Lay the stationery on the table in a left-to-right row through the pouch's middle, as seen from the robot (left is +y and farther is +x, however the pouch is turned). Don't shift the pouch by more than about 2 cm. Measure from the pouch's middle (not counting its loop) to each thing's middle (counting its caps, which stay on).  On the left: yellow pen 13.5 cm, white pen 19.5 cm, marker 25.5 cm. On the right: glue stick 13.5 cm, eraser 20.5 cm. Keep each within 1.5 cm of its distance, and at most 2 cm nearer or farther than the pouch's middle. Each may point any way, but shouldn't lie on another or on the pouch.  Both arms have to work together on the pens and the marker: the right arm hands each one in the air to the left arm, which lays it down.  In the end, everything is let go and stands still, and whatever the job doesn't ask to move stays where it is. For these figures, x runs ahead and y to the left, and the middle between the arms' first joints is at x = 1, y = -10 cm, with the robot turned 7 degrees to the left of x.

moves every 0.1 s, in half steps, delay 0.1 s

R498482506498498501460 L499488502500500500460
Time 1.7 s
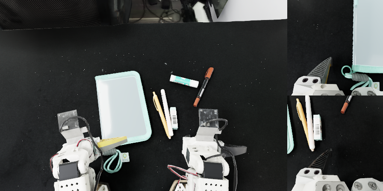C564 R536635284505582556600498494114 L470636283493584554597492524114

R497468512491498502460 L500478500498500499460
R485464533482492503460 L502458507501500498460
R476470549474488503460 L505444512503500497460
R485486533481492501460 L504464507503500497460
R485494539483494502462 L514476510507498491472
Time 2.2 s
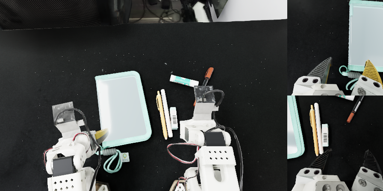C564 R532627291500590543600499502044 L470627285494582557597491523043

R477498554473492501478 L524472517509496484488
R484500537481496501490 L518480511505498489500
R484508535481498501500 L515488512507498489500
R480514544473498501500 L523488515509496484500
R484512537480498499500 L520490512506496487500
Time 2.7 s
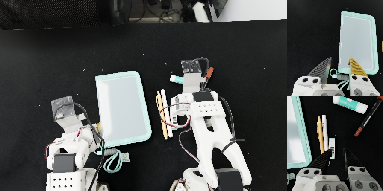C564 R527628304498597525600500506022 L475622289503578562594477525032

R486508529484498500500 L514492508505498489500
R484508529482498499500 L513492506503498490500
R484508527484498500500 L513492506503498490500
R488506520488500499500 L511492505502498492500
R492506514490500499500 L509496505502500494500
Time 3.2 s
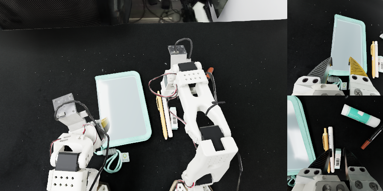C564 R523630311499599512600500509022 L478621290508576565592469525032

R492504512492500500500 L507496504
R493504511492500500500 L506498502499498496500
R493504511494500500500 L506498502500498494500
R493504509492500500500 L505496504
R493502509492502500500 L505496504501500496500
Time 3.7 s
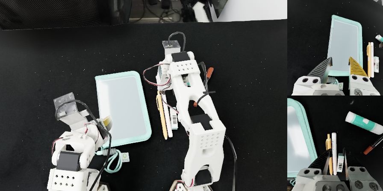C564 R521631314499600505600500510022 L480620291510574566591466525032

R496502507 L506498502
hold
hold
hold
hold
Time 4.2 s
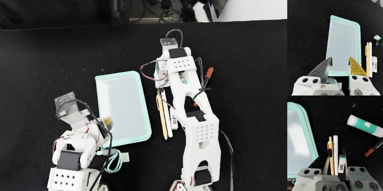C564 R520631315499600504600500509022 L480620291511574567590465524032

hold
hold
hold
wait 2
R498510506504500501500
R497516510508498502500
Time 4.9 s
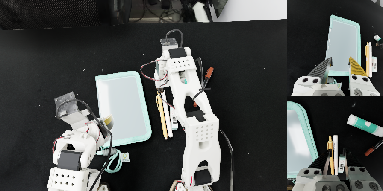C564 R520631315499600504600500509022 L480620291511574566590465524032

R499518510510498501500
R498510506
R498506506504500501500
R497508510508500502500
R497512512510498501500
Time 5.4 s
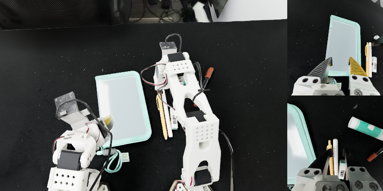C564 R520636317499600508600501509022 L480620291511574566590465525032

R498514508506498502500
R498506506506500502500
R499504504
hold
hold
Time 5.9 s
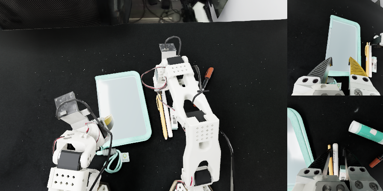C564 R520638317498599510600501509022 L480620291511574566590465524032

R499498504
hold
hold
hold
R499504502
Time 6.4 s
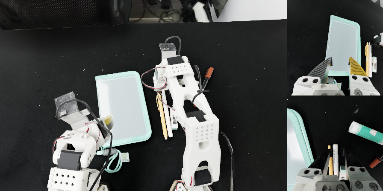C564 R520638318498599511600501509022 L480620291511574566590465524032

R499510504
R499514502
R499514502
R499516502
R500516500
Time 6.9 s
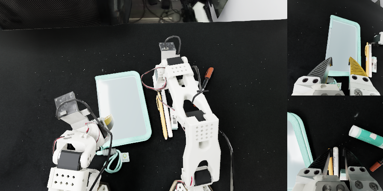C564 R519639319498599514600501509022 L480620291511574566590465524032

R500514500
R500516500
R501518498
R500520500
R500500500500500500500
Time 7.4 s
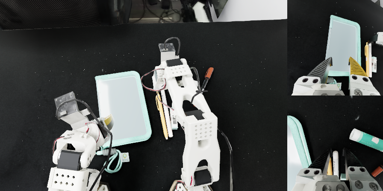C564 R519640321497599517600501509022 L480620291511574566590465524032

R500500500
R500504500
R501506498
R499508496
R499506496
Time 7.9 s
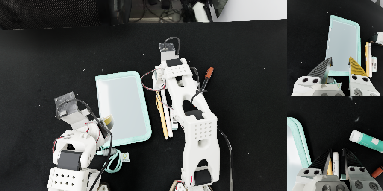C564 R519640321497598517600501509022 L480620291511574566590465524032

R502508486494498498500
R502508478492496498500
R501504482494496498494
R500504492496498499494
R499504496
R499504496
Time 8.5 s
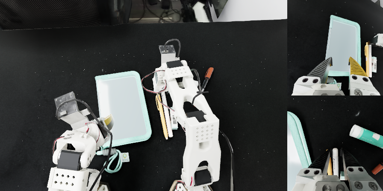C564 R520640319497599515600501509017 L480620291511574566590465524032

R499504496
R499504496
R499504498498498499483 L508498500504502495500
R499502498498500499483 L518496503507504491500
R499480498500500500491 L532492503508508486500
R501458498500500500492 L542490499509512482500
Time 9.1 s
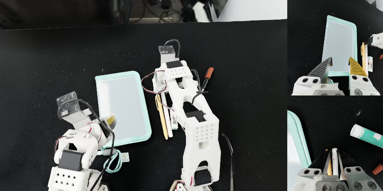C564 R519641318498599514599501510010 L484618292517571568588458521032

R487440494510494503492 L543490495510512480500
R473430493522490504492 L541492495510512480500
R476448489517492505492 L528496497506508487500
R476456483519490505492 L527496493504508487500
R465450476525484507492 L534494491505512483500
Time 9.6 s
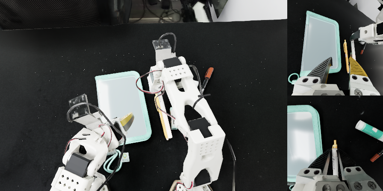C564 R514629314495598520598501519010 L494615291535562570582443509032

R467458483523488508492 L527498493504510487500
R478466483519492507492 L521498491501508488500
R480464484519492507492 L521498491501508488500
R479464486518492509492 L519498493501506490500
R484470489516494509492 L514500494500506492500
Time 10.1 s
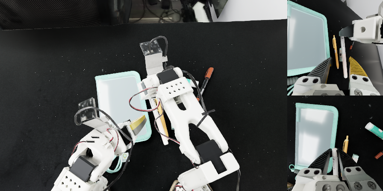C564 R507620309486593535595503531010 L501614289547556569575434502032

R488478492513496506492 L512500495502504494500
R491480493509496505492 L509500496499502496500
R493480494509498505492 L505500497499502496500
R493480496509498507492 L505500497
R491484493507498504492 L507502496501502496500
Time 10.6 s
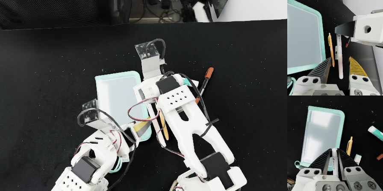C564 R505617307482590539594504535010 L503613288551553567572431500032

R493484494509498507492 L507502496501502496500
R493482494509498507492 L505500497501502498500
R496486499507500504492
R499492502
R499494502
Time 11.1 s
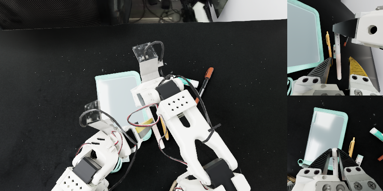C564 R504615305479588542592504538010 L504613287553552566571430498032

R499492502
R499490502
R501492502
R499494502
R499496502
hold
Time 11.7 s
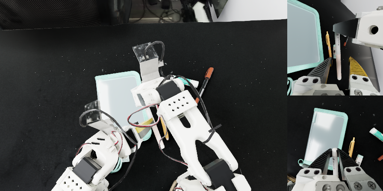C564 R503615305479588542593504538010 L504613287553552566571430498032

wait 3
L511508507497498495500
L517514513494498492500
L514522510492500500500
L512518508
L508516508
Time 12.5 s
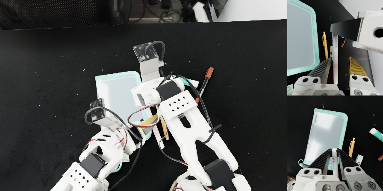C564 R503615305478588543593505538010 L508615290556549567567426499032

L506514508
L506514510
L504512507
L506502502496500499481
L508496500496500499481
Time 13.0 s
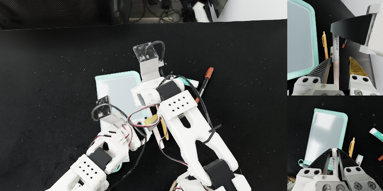C564 R503615305478588543593505537010 L509617292556551566567426500026

L506496500498502499474
L502498501499500502484
L499500502499500502490
L499500502499500502490
L499500502499500502490
hold
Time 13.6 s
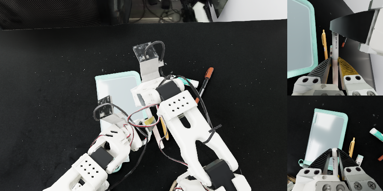C564 R503615305478588543593505537010 L510617291556551565567426500010

hold
hold
hold
R500500500500500500514
R498500499500500500513
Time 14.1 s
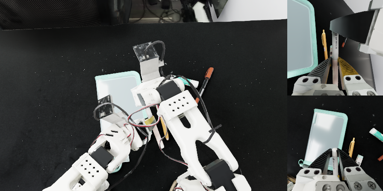C564 R503615305478588543593505537011 L510617291556552565567426501010

R501482488498498499510
R507464481
R514474485489506495500 L480496499498492499490
R521492491477512492500 L459492497499484502490
R517496498483510493500 L448494508501482513490
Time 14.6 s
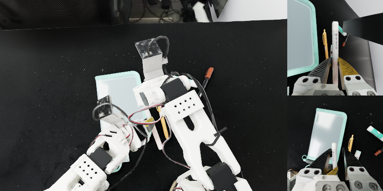C564 R505609302481591538593505536021 L507615291554551567567426503010

R508498500490506497500 L445502520502480523490
R508508500492506498500 L453506528498486529490
R510516501492506498500 L463508536497494532490
R513524499489506495500 L463514537492496535490
R513530497485508494500 L459512536490498535490
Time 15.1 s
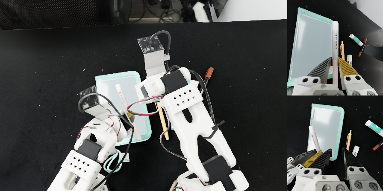C564 R507610302484593534595505532021 L496618297532565569583446512010

R515532500485510494500 L454510537489498532490
R514532502485510494500 L451512536485498531490
R515534500485510494500 L447512535483500531490
R515532500485508494500 L444514530479502530490
R515532498485510494500 L437516526478504527490
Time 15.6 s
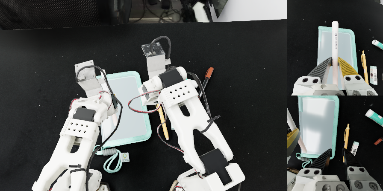C564 R510617302491597523597503526021 L484621307512578561595474515010

R513532497485510494500 L433516523477506525490
R511522499490506497500 L459508514486502513490
R511520499490506497500 L460506510487502511490
R511524499488508497500 L441512511477508514490
R509522498488506497500 L452510510483504510490
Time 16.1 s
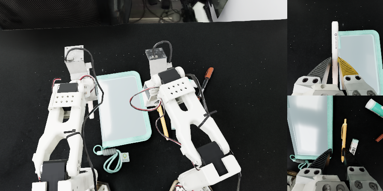C564 R512624302495599514598502520021 L468625312498590544599496512010

R511520499490506497500 L453508506483504508490
R511522499490508497500 L437512503477510508490
R511520499490506497500 L443510503480506505490
R509516498492504498500 L452508501485504502490
R507514498494504498500 L451510499485504502490
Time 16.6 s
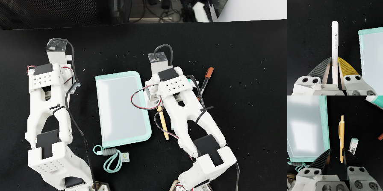C564 R514627302498600508599501516021 L455627314495595529600504505010

R507512498494504498500 L453512497487504501490
R507510498494504498500 L463508498490504499490
R504508499496504499500 L474506497492502500490
R504508499 L481508501496500499490
R504506499496502499500 L483510502496496499490
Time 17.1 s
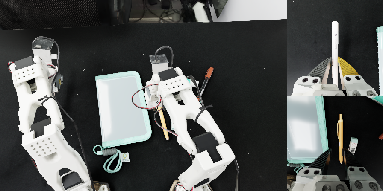C564 R514629302499600506599500515021 L447630314495597522600505503010

R504506499 L484508500
R504506499 L485506500
R504506499496504499500 L487508501498498499490
R505506497 L486508498498496499490
R505504497 L486506498
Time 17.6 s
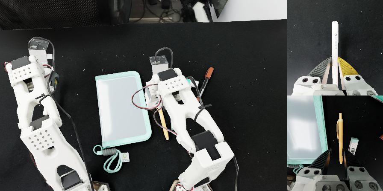C564 R514630301500600503599500514021 L443632315495598521600504505010

R504502499 L492504500
L497502497
L497500495
hold
hold
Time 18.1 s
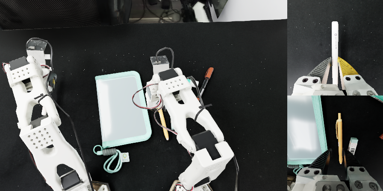C564 R515630301500600503599500513021 L442632315494598521600505505010

hold
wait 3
R504516499498496499500 L502506501
R509532496498492499500 L504514501
R509540496498492499500 L504522501
R503540497 L506528502
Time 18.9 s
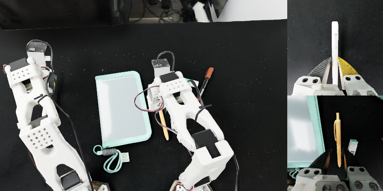C564 R516635301500600503599500515021 L443635314495598519600504505010

R501532496 L504524501
R501522498 L503520503
R504512499500500500492 L503516503
R508504500500502500492 L503514503
R506500502500502500482 L503510503500502500514
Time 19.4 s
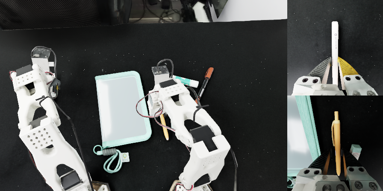C564 R517640301500600503599499514017 L443639314495598520600504505010

R502500501500500500486 L503506503500500500508
R500500500502498501492 L501504502500500500505
R500500500502498501492 L501504502
R500500500500498500492 L502504501
L503502503
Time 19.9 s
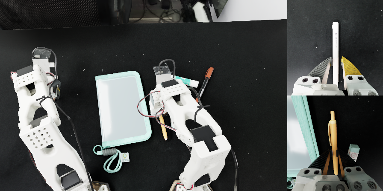C564 R517641301500600503599499513009 L443639314495598520600504505018

R500494500 L499500504
R500490500 L496498501
R500484500 L499476498
R500480500 L501452498
R499478502 L521444498506496500500
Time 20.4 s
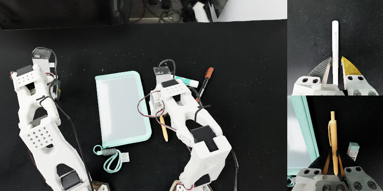C564 R518640300501600500599499514009 L443638314496598518600503505018

R499478504 L542442499514492502500
R499480502 L547460494511492499500
R498480501504500501492 L556476493513494497513
R495478503506500502492 L566486487516490496513
R496476501506500502492 L571490484516490494509
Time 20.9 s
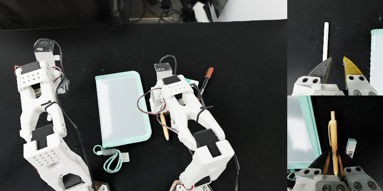C564 R518636300501600501599499514009 L453628312495596527599502514025

R492478500508498502492 L566490479517490492500
R488482499510498503492 L568490473517490490500
R488484497508498502492 L564490472518492488500
R485486496510498503492 L559490466518492486500
R485488494509498505492 L558490462517490482500
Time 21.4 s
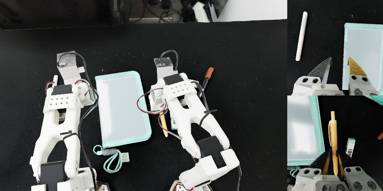C564 R516631301498600509599501514009 L470626306500591542597490523030

R487490494507498504492 L549492466515494483500
R485488496511496505492 L546490463515494481500
R483488493511496505492 L548488453515494475500
R487490494507498504492 L535492464511498482500
R487488496509498505492 L530496459508496479500
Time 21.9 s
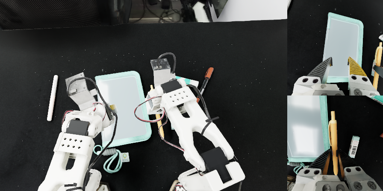C564 R513628299495599516599503516009 L483622296512582556591468527030

R483486495512498508492 L538492446509496469500
R481486493512496508492 L539492449511502468500
R484488491511496507492 L536492458513508468500
R485488494509498507492 L540496476515516475500
R489490495507498504492 L542498491518520480500
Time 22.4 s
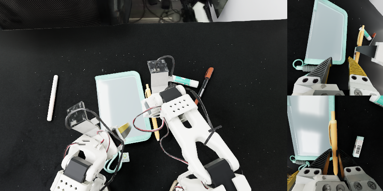C564 R510625298490596525598506518009 L493620285535570563580443519030

R492494498505498504492 L526500497510512488500
R492494498 L521498500508510492500
R492494498 L526496503513512491500
R494496498 L524500503510512492500
R494496498503498503492 L518500501508508494500
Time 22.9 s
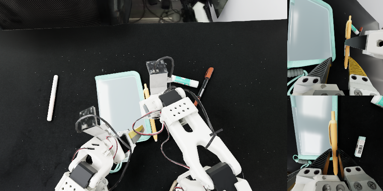C564 R509624297488596526598507518009 L500620286548559565576435504030

R494496498 L515500500505506495500
R496498499 L515500500505506495500
R496498499 L515500498505508495500
R498498499 L515500498505508495500
R498498499 L515500500505506495500
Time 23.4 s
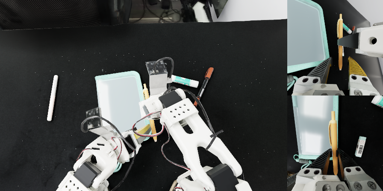C564 R509624297488595527598507519009 L503619286554553566573432496030

L506502500
L503504497
L501502496
hold
hold
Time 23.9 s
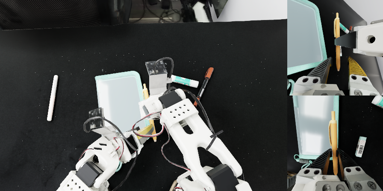C564 R509624297487595527598508519009 L505619286556551566572431493030

L513510506496502499500
L521518514497502497500
L517522513
L512516510
L510512509496500499500
L510510509
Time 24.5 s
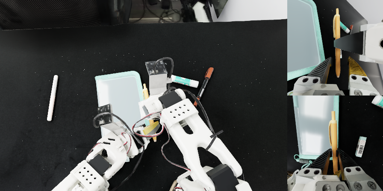C564 R509624297487595527598508519009 L509624289556552564571430494030

L510508509
L509504507
L510494503501502498483
L512488501499502496483
L508490502501502498475
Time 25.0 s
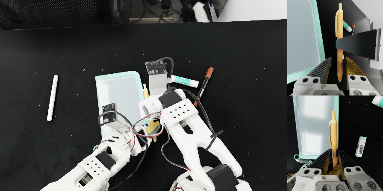C564 R509624297487595527598508519009 L511625290557552563570429495016

L504494501500500500484
L499498502500500500492
L499500502500498500492
L499500502500498500492
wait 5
R498500499500500500515
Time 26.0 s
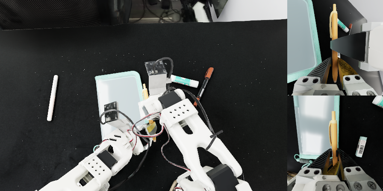C564 R509624297487595527598508519009 L511624290558551563570428493009

R496502499500498500515
R502480494498500499513
R507458491
R524466511500516500500 L476494497499492502492
R543486531500530500500 L454488495499484502492
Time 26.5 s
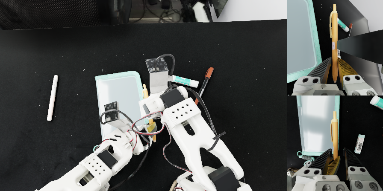C564 R509619296487595528598508519023 L511624290558552563570429494009

R538500529498526499500 L443488509505480514492
R519508520496514499500 L443498519505482528492
R522514527496516499500 L451498528504488532492
R530516535498520499500 L458496532503494534492
R536518541498524499500 L457504530494496538492
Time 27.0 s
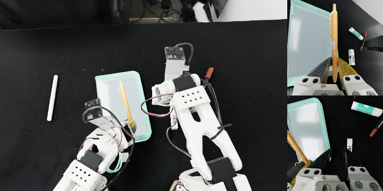C564 R518620304493596528600508498023 L496624294535564569585448505009

R540520542498524499500 L457502530492498535492
R547520542496526499500 L451504528490500535492
R549520540496526501500 L449506525488502534492
R554520538498526501500 L444506522485504533492
R557522534498526501500 L441504519481504530492
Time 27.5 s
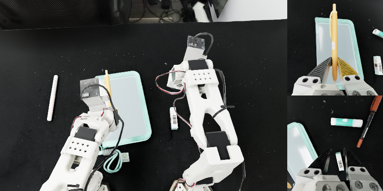C564 R529625314499596526597507476023 L484626301512578561598479507009

R558522531496524501500 L438504516477506529492
R560520529496524501500 L436506515476508527492
R537512516498516501500 L462502508488504513492
R528510510498512501500 L468502504489502509492
R530512510498512501500 L458504503486506513492
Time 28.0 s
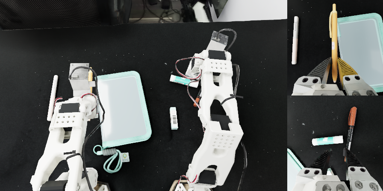C564 R541628322503596526592508461023 L471628303500589546600499503009

R533512509498512501500 L455506504487504511492
R524508504498508501500 L468502504490504508492
R518506503498506501500 L476504506495500505492
R512506501498506501500 L480508505498496501492
R510506501 L482508505499494502492
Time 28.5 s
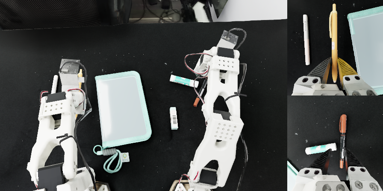C564 R546630323504597525589508454023 L463630303496593537600504502009

R508506500 L484504506
R509504498498504501500 L485502508501496502492
R509504498 L483504508
R510506501 L483504508501496502492
R506506500 L488502507
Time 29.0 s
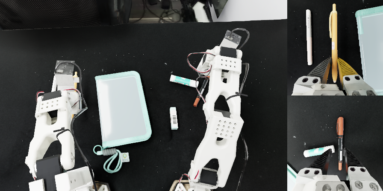C564 R548630324505597525588508452023 L460633304494594535600504506009

R503504497 L495498505
R503502497 L495496503
L495496503
L495496505
R502502499 L497496503
R501502498 L497496503
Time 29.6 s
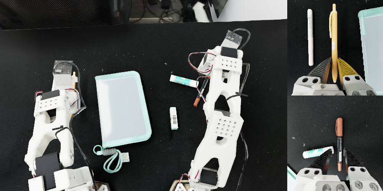C564 R548631324505597524587508452023 L460633305494593535600504506009

hold
hold
hold
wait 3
R505516504502500499500 L500508500
R512528510507500498500 L501516496
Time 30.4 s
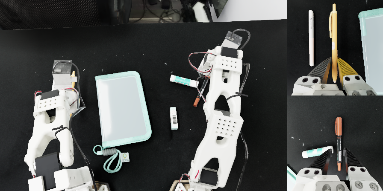C564 R549632324505597524587508451023 L459632306493592538600505506009

R509536511 L502526492
R507538512 L503534488
R506532510 L503530488
R504520509 L503526490
R505508505504500499492 L502522492
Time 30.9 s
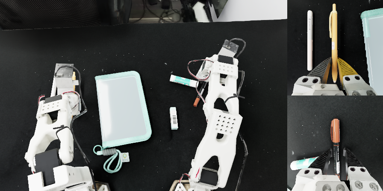C564 R550640325505597524587508451023 L459636306492592539600506506009

R506502500502502499492 L502520492
R504500499500502500479 L502516492496500499514
R500502500500500500483 L502510492496500499509
R499500502502500501491 L502508492496500499506
R498500499500500500491 L502506492
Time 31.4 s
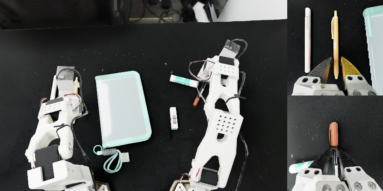C564 R551640326506596526586508450010 L459639306492591540600506507017

R499498502502498501491 L502506492
L504506493
R499486502502500499491 L500504494
R498474499507500498491 L497500497498498499500
R490460497511498497491 L497476495
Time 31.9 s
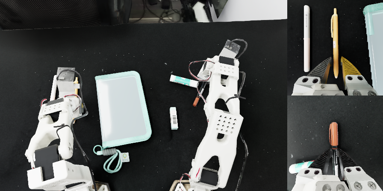C564 R551639325506596526586508450010 L458639305492592539600506507017

R484450500514496495491 L502452492
R465460492513490497491 L523444498511500499500
R447472488513484497491 L545444504521502498500
R447482488511484499491 L547456503518504495500
R450482484513486499491 L557476497517506492514
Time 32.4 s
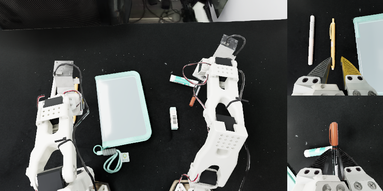C564 R544631323506593537590511458010 L464628304494588546600503508017

R442482478515484500491 L569484496522506487514
R450486480510486501491 L555488495520506489510
R453486477510484501491 L552488492518506486500
R444482470514482502491 L566486487524508480500
R457484476512486503491 L551488489519508484500
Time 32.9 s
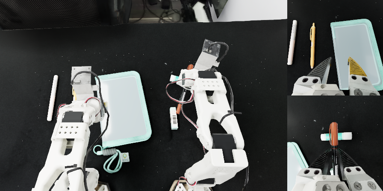C564 R531627317499588547595515473010 L479624302508579561599489502030

R460484472512486503491 L548490484515508483500
R450482463513480504491 L560484479518510474500
R463486475512484503491 L542490485513508483500
R469486471511486505491 L538490482512510480500
R456480457514482508491 L554486471514512471500
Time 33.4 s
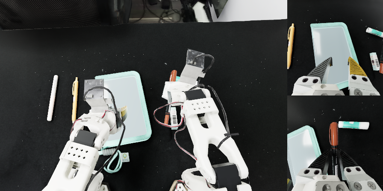C564 R522623309491584554597519487010 L491622298524569568596473494030

R455478452514478508491 L557484466513516468500
R466482457512480508491 L546488467508514471500
R477488471509486505491 L531490477506510479500
R485494479503490503491 L525492478503510482500
R490496485501494502491 L523492477501510482500
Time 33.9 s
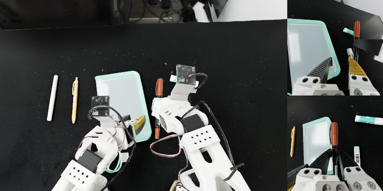C564 R514619301478576561597525503010 L501618292546554571586452481030

R491496487501496502491 L520496479500510485500
R492496490503496503491 L517498482499508487500
R494498490 L514498485499508489500
R496498493 L512498485498508491500
R497500497 L512498485498506491500
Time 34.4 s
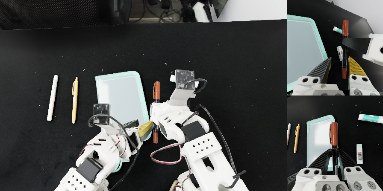C564 R512618299476575562596526506010 L505617288554548569580444476030

L512498485499506489500
L511498484498506491500
L507500489499504496500
L504500495
L503500497
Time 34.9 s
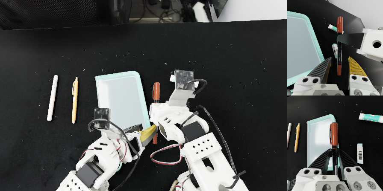C564 R512618299475575561596526506010 L506616286559545567575440474030

L503500497
L504500495
L503500497
hold
hold
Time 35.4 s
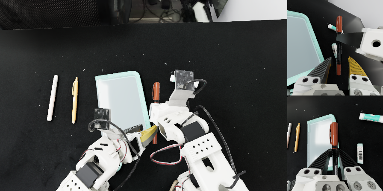C564 R512618299475575561596527507010 L507616286560545566575439473030

hold
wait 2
L511508507500502500500
L521514514
L519518514499504502500
L513514512
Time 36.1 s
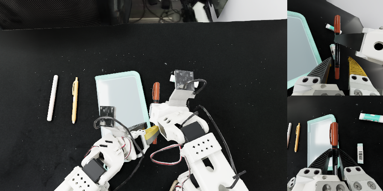C564 R512618299475575561596527507010 L510618288561544566574439472030

L512512510
L512508510
L510506509
L508502508
L510494503501502498482
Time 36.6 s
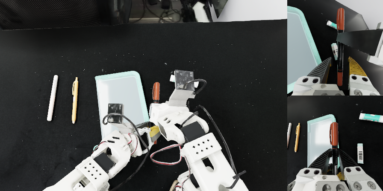C564 R512618299475575561596527507010 L512622290561547564575440473030

L511490499499504498482
L508492500499502498475
L504496501500500500484
L499500502499500502492
L499500502499500502492
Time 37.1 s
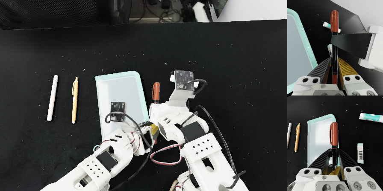C564 R512618299475575561596527507010 L514620289563545564573438471009

L499500502499500502492
hold
hold
hold
hold
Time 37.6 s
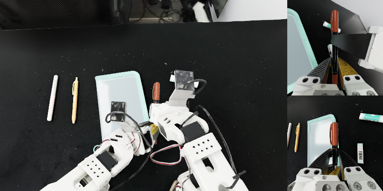C564 R512618299475575561596527506010 L514620289563545563573439471009

R498500499500498500520
R498498499500498500520
R502482486498498499516
R507466475
R513474489490500491500 L480496499500492500492
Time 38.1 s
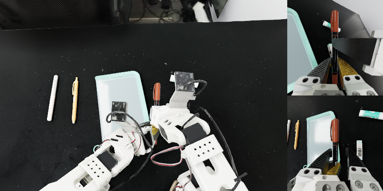C564 R513616295476578558596525506028 L514620289563546563573439471009

R516488502480500484500 L459492499500484500492
R513496506483500487500 L446490514506478508492
R509496507493502494500 L441500527505476520492
R509502507493502494500 L448502539503476526492
R511506507489502493500 L456504548503482528492
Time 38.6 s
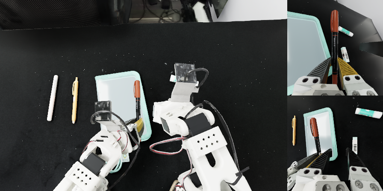C564 R514614295481584550598519505028 L502620292547552571583448483009

R511512505486500492500 L453506549498484531492
R511516507484500489500 L447504550498484529492
R512520508484500491500 L442504546496484528492
R512518508484502491500 L440504544494486528492
R509510505489502495500 L461502529495492517492
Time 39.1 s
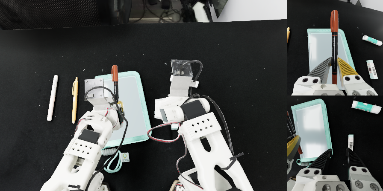C564 R517619297488592537599511503028 L487623306518565574597475498009

R509510505491500495500 L456504523494490515492
R511514507489500493500 L441504527490490522492
R511512505489500495500 L449504521491492518492
R509512505489500495500 L448504517489492516492
R511514507487500494500 L435508517485490519492
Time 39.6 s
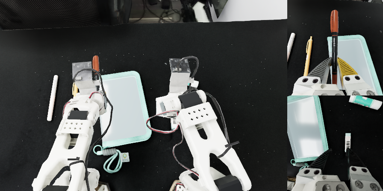C564 R518622297492595529600507503028 L475624311502573569599491506009

R511512505489502495500 L438506516488492515492
R509510505488502497500 L437504510488492515492
R509512505487500496500 L430506506484492514492
R511512507488500497500 L428506505484492512492
R511514505488500497500 L430506499485494510492
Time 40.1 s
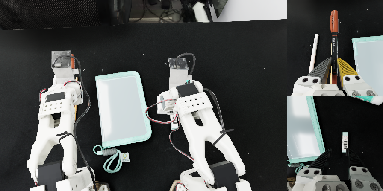C564 R520625298496598518600504502028 L457626314487581557599506513009

R511514505488500497500 L427506492483494510492
R512514503487500496500 L429506493483496508492
R509510505488500497500 L434506492486494506492
R507508504492500498500 L442508490488494505492
R507506504494500498500 L451508491489496503492
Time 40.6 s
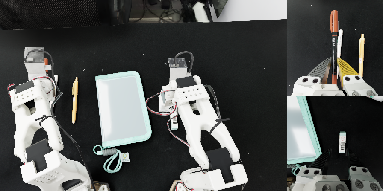C564 R522628299499600509600501503028 L440628312479587545598515516009

R507506504 L461504491491496502492
R505504504496500499500 L471502494
R506504502 L475506499498498501492
R506502502 L479508500
R505502504498502499500 L483508502499496502492
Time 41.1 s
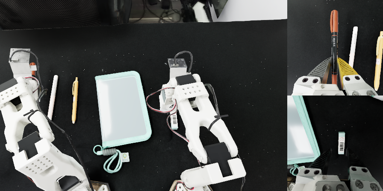C564 R522629299499600506600500503028 L434630311478589540597516517009

R505502504 L485506502
R505502504496500499500 L485508502
R504502501 L483504502500496500492
R504502501 L485504502
R504502501 L489500501
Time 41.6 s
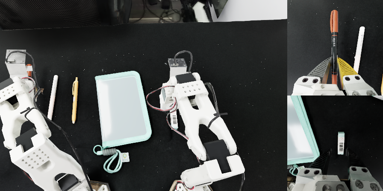C564 R523630299500600504600500503028 L430631312477589539597517519009

R504500501 L497502497
L497500497
L497500497
hold
hold
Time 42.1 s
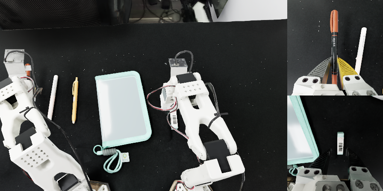C564 R523630299500600504600500503028 L430632312477589538597516520009

hold
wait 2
R503518497 L501508498
R505536495498502499500 L501516498
R505546495 L501522498
R504548495 L501530496
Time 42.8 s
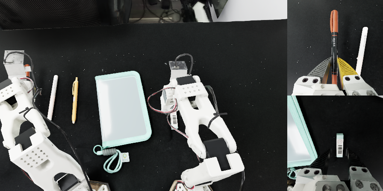C564 R524635299500600504600500502028 L429633312476589539597517520009

R501536496 L501528496
R501526496 L501524496
R504514499500504500492 L501518498500498500492
R509506498500506500492 L501516498
R506502500502504501474 L500512500500498500514
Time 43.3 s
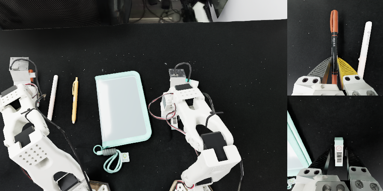C564 R525640299500600503600500500022 L429638311476589538597517520009

R502502501502502501478 L502506501500500500509
R500502500500500500487 L500502500502500501506
R500502500500500500487
R500502500502500501487
hold
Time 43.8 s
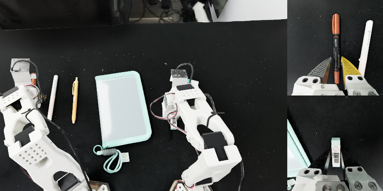C564 R525640299501600503600500499014 L430639311476589538597517520017

R500484500 L498500499
R500468500 L496496499500498500500
R514460502500504500490 L497478497
R528452512502508501490 L501462496
R547470511502514501490 L509444490
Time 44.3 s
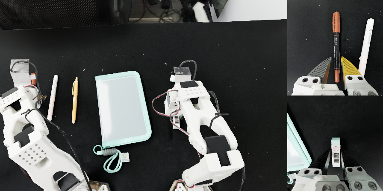C564 R528635298501600500600499496014 L430637310477590537597516520017

R561490511504516501490 L512430485
R550498506500514500490 L514444487
R532496505502510501490 L517458484500502500514
R521498500 L522466479500504500514
R519498499500504500490 L524468482500504500509
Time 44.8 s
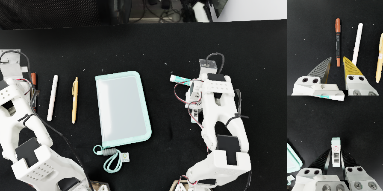C564 R539633300501600504599500486014 L432624307476589539596517521025

R515500500 L521478483
R510500501500502500490 L516480488
R504498499 L515486490
L513488491500502500500
L511488491
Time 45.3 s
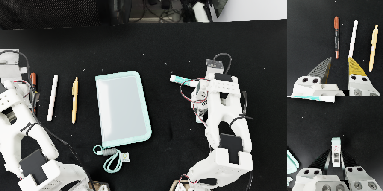C564 R541633300501600503599500484014 L435619302476589539596517520030

L513488491
L513488491
L510488492500504500500
L507494496
L506498500
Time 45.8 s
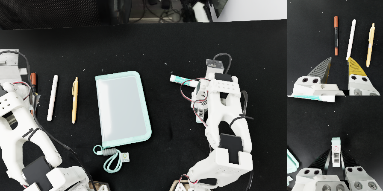C564 R541632300501600503599500484014 L437617301476589539596517520030

L506498500
L506498500
L506498500
L504498499
L504500501
hold
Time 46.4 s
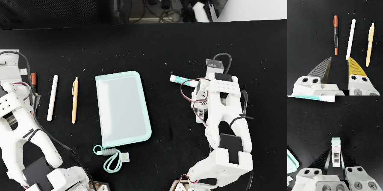C564 R541632300501600503599500484014 L437617301476589539596517520030

hold
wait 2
R497520503
R495540505
R493544504
R494538498
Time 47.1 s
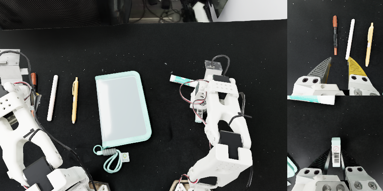C564 R542637301501600504599500484014 L437617301476589539597517520030

R496520499498500499514
R497508497498500499509
R498504499500500500507
R496504499
R496504499
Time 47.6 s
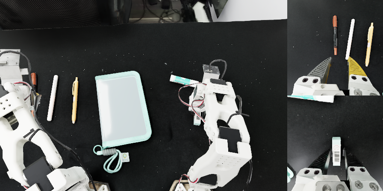C564 R542640301501600503599500484022 L437617301476589539597517520030

R496504499
R496500499
R494498500500496500500
R494474500
R496450499
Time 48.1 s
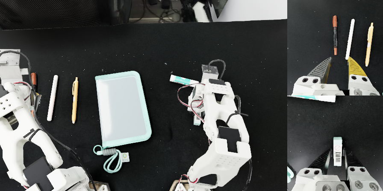C564 R541640301501600502599500485022 L437617301476589539597517520030

R498442508504488499510
R499440518506476500510
R498466522504468499507
R495490526507464498500
R494498523505464497500
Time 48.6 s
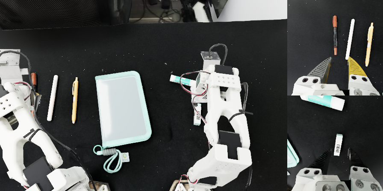C564 R540629304501600505600499505032 L437617301476589539597517520030

R494500523505462497500
R495500526505462497500
R494500523503462497500
R494498523505462497500
R493498525505462495500
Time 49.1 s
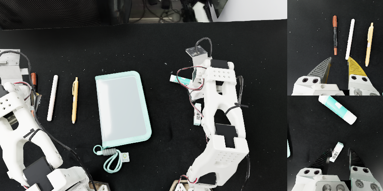C564 R539629310501600508594496535032 L437617301476589539597517520030

R494500523505464495500
R494500523505464495500
R494500523505462495500
R491498525505462495500
R491498525504462495500
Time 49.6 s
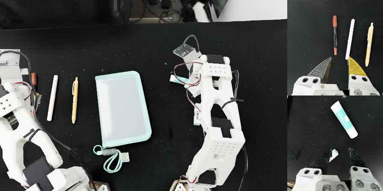C564 R538629316501599513574491567032 L437617301476589539597517520030

R491498526505462495500
R492500523505464495500
R490500520504466495500
R492500512501478496500
R495498511501482498500
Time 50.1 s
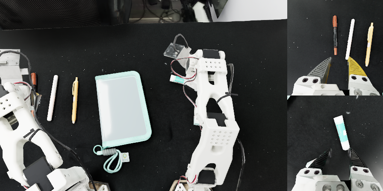C564 R536630322501598518552484584032 L437617301476589539597517520030

R494498513503478497500
R492498512503476497500
R493498509503484497500
R495500509502486499500
R495498511501480496500
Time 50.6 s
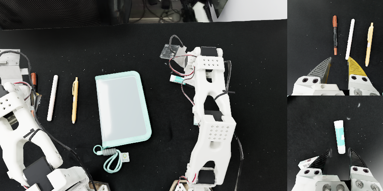C564 R535630324500598520537482591032 L437617301476589539597517520030

R496498507501486498500
R497498503
hold
hold
hold
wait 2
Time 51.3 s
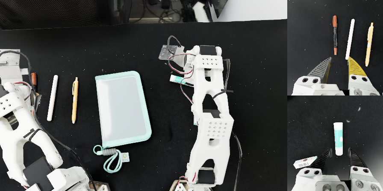C564 R534630325500598520532481593032 L437617301476589539597517520030

hold
hold
R493516502500496500500
R484532504500494500500
R488544505
R496548505
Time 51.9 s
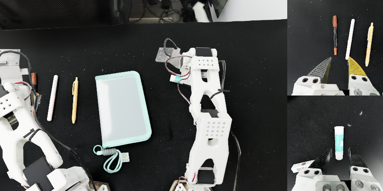C564 R532634326500598521528480594032 L437617301476589539597517520030

R501538504
R501526504
R500514506500500500493
R501504511502500501493
R502502507500500500470
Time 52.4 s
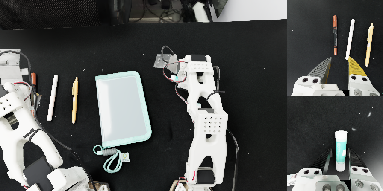C564 R532640328500598520528481594029 L437617301476589539597517520030

R502504501498500499474
R502504499498500499484
R502502499498502499484
R501504498498500499484
R502482499502500501490
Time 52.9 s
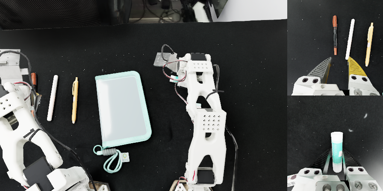C564 R532640329500598521528480594018 L437617301476589539597517520030

R501460498504502501490
R487460473499510502490
R473462453496518505490
R474478458495514505490
R478488459495514503490
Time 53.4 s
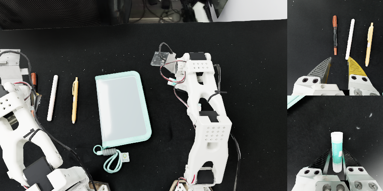C564 R529633321499599515535486593017 L437617301476589539597517520030

R479496455495516503490
R479498457493514502490
R485498465495514503490
R488496476498510501490
R491496481499508502490
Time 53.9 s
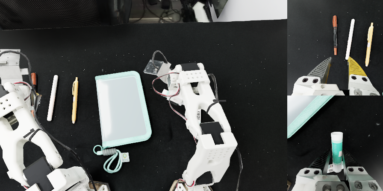C564 R525633311499600509545492589017 L437617301476589539597517520030

R492498483500506500490
R494498486500506500490
R495496488500506500490
R495496488500506500490
R495496488
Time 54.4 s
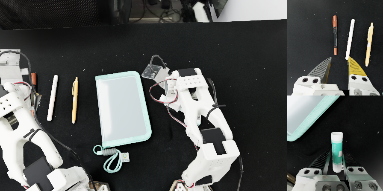C564 R523633307499600507550495587017 L437617301476589539597517520030

R495498488500506500490
R495498495
hold
hold
hold
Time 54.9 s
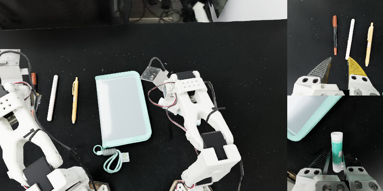C564 R523633305499600505552496585017 L437617301476589539597517520030

hold
hold
hold
hold
R500520500
R498538499
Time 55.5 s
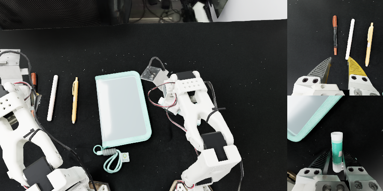C564 R522633305499600508552493585017 L437617301476589539597517520030

R499542496
R501538496
R501520498496498499514
R501508496496498499510
R501502498498500499508
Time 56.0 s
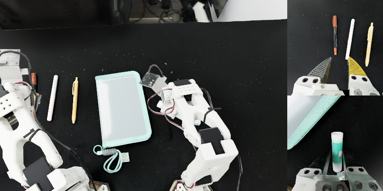C564 R522639305499600509552493585025 L437617301476589539597517520030

hold
hold
hold
R499500496
R497498495
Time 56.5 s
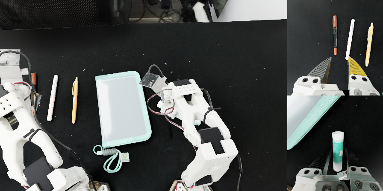C564 R522640305499600508552493585026 L437617301476589539597517520030

R499480498
R501466496
R501440498504500501508
R499418498510498503508
R497418489520496503505
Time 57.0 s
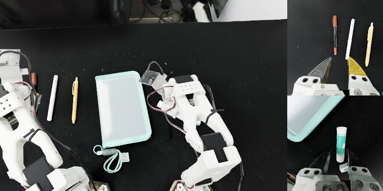C564 R522630303499600507552495585032 L437617301476589539597517520030

R495424480526496505500
R498444479522496504500
R499464481515498504500
R501484490506500502500
R501496496
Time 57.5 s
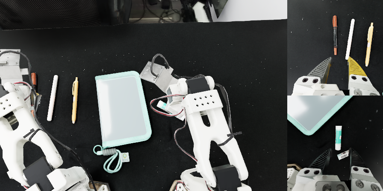C564 R521616300495597525550481585033 L437617301476589539597517520030

hold
hold
hold
hold
hold
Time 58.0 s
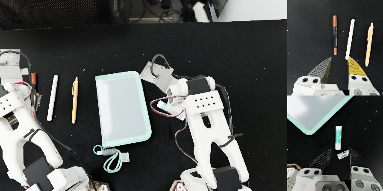C564 R521616300495597525550481585033 L437617301476589539597517520030

hold
hold
hold
hold
hold
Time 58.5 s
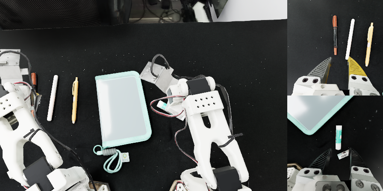C564 R521616300495597525550481585033 L437617301476589539597517520030

hold
hold
hold
hold
hold
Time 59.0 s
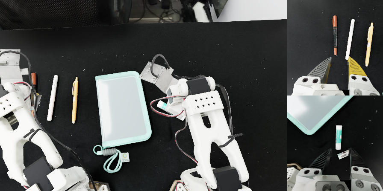C564 R521616300495597525550481585033 L437617301476589539597517520030

done
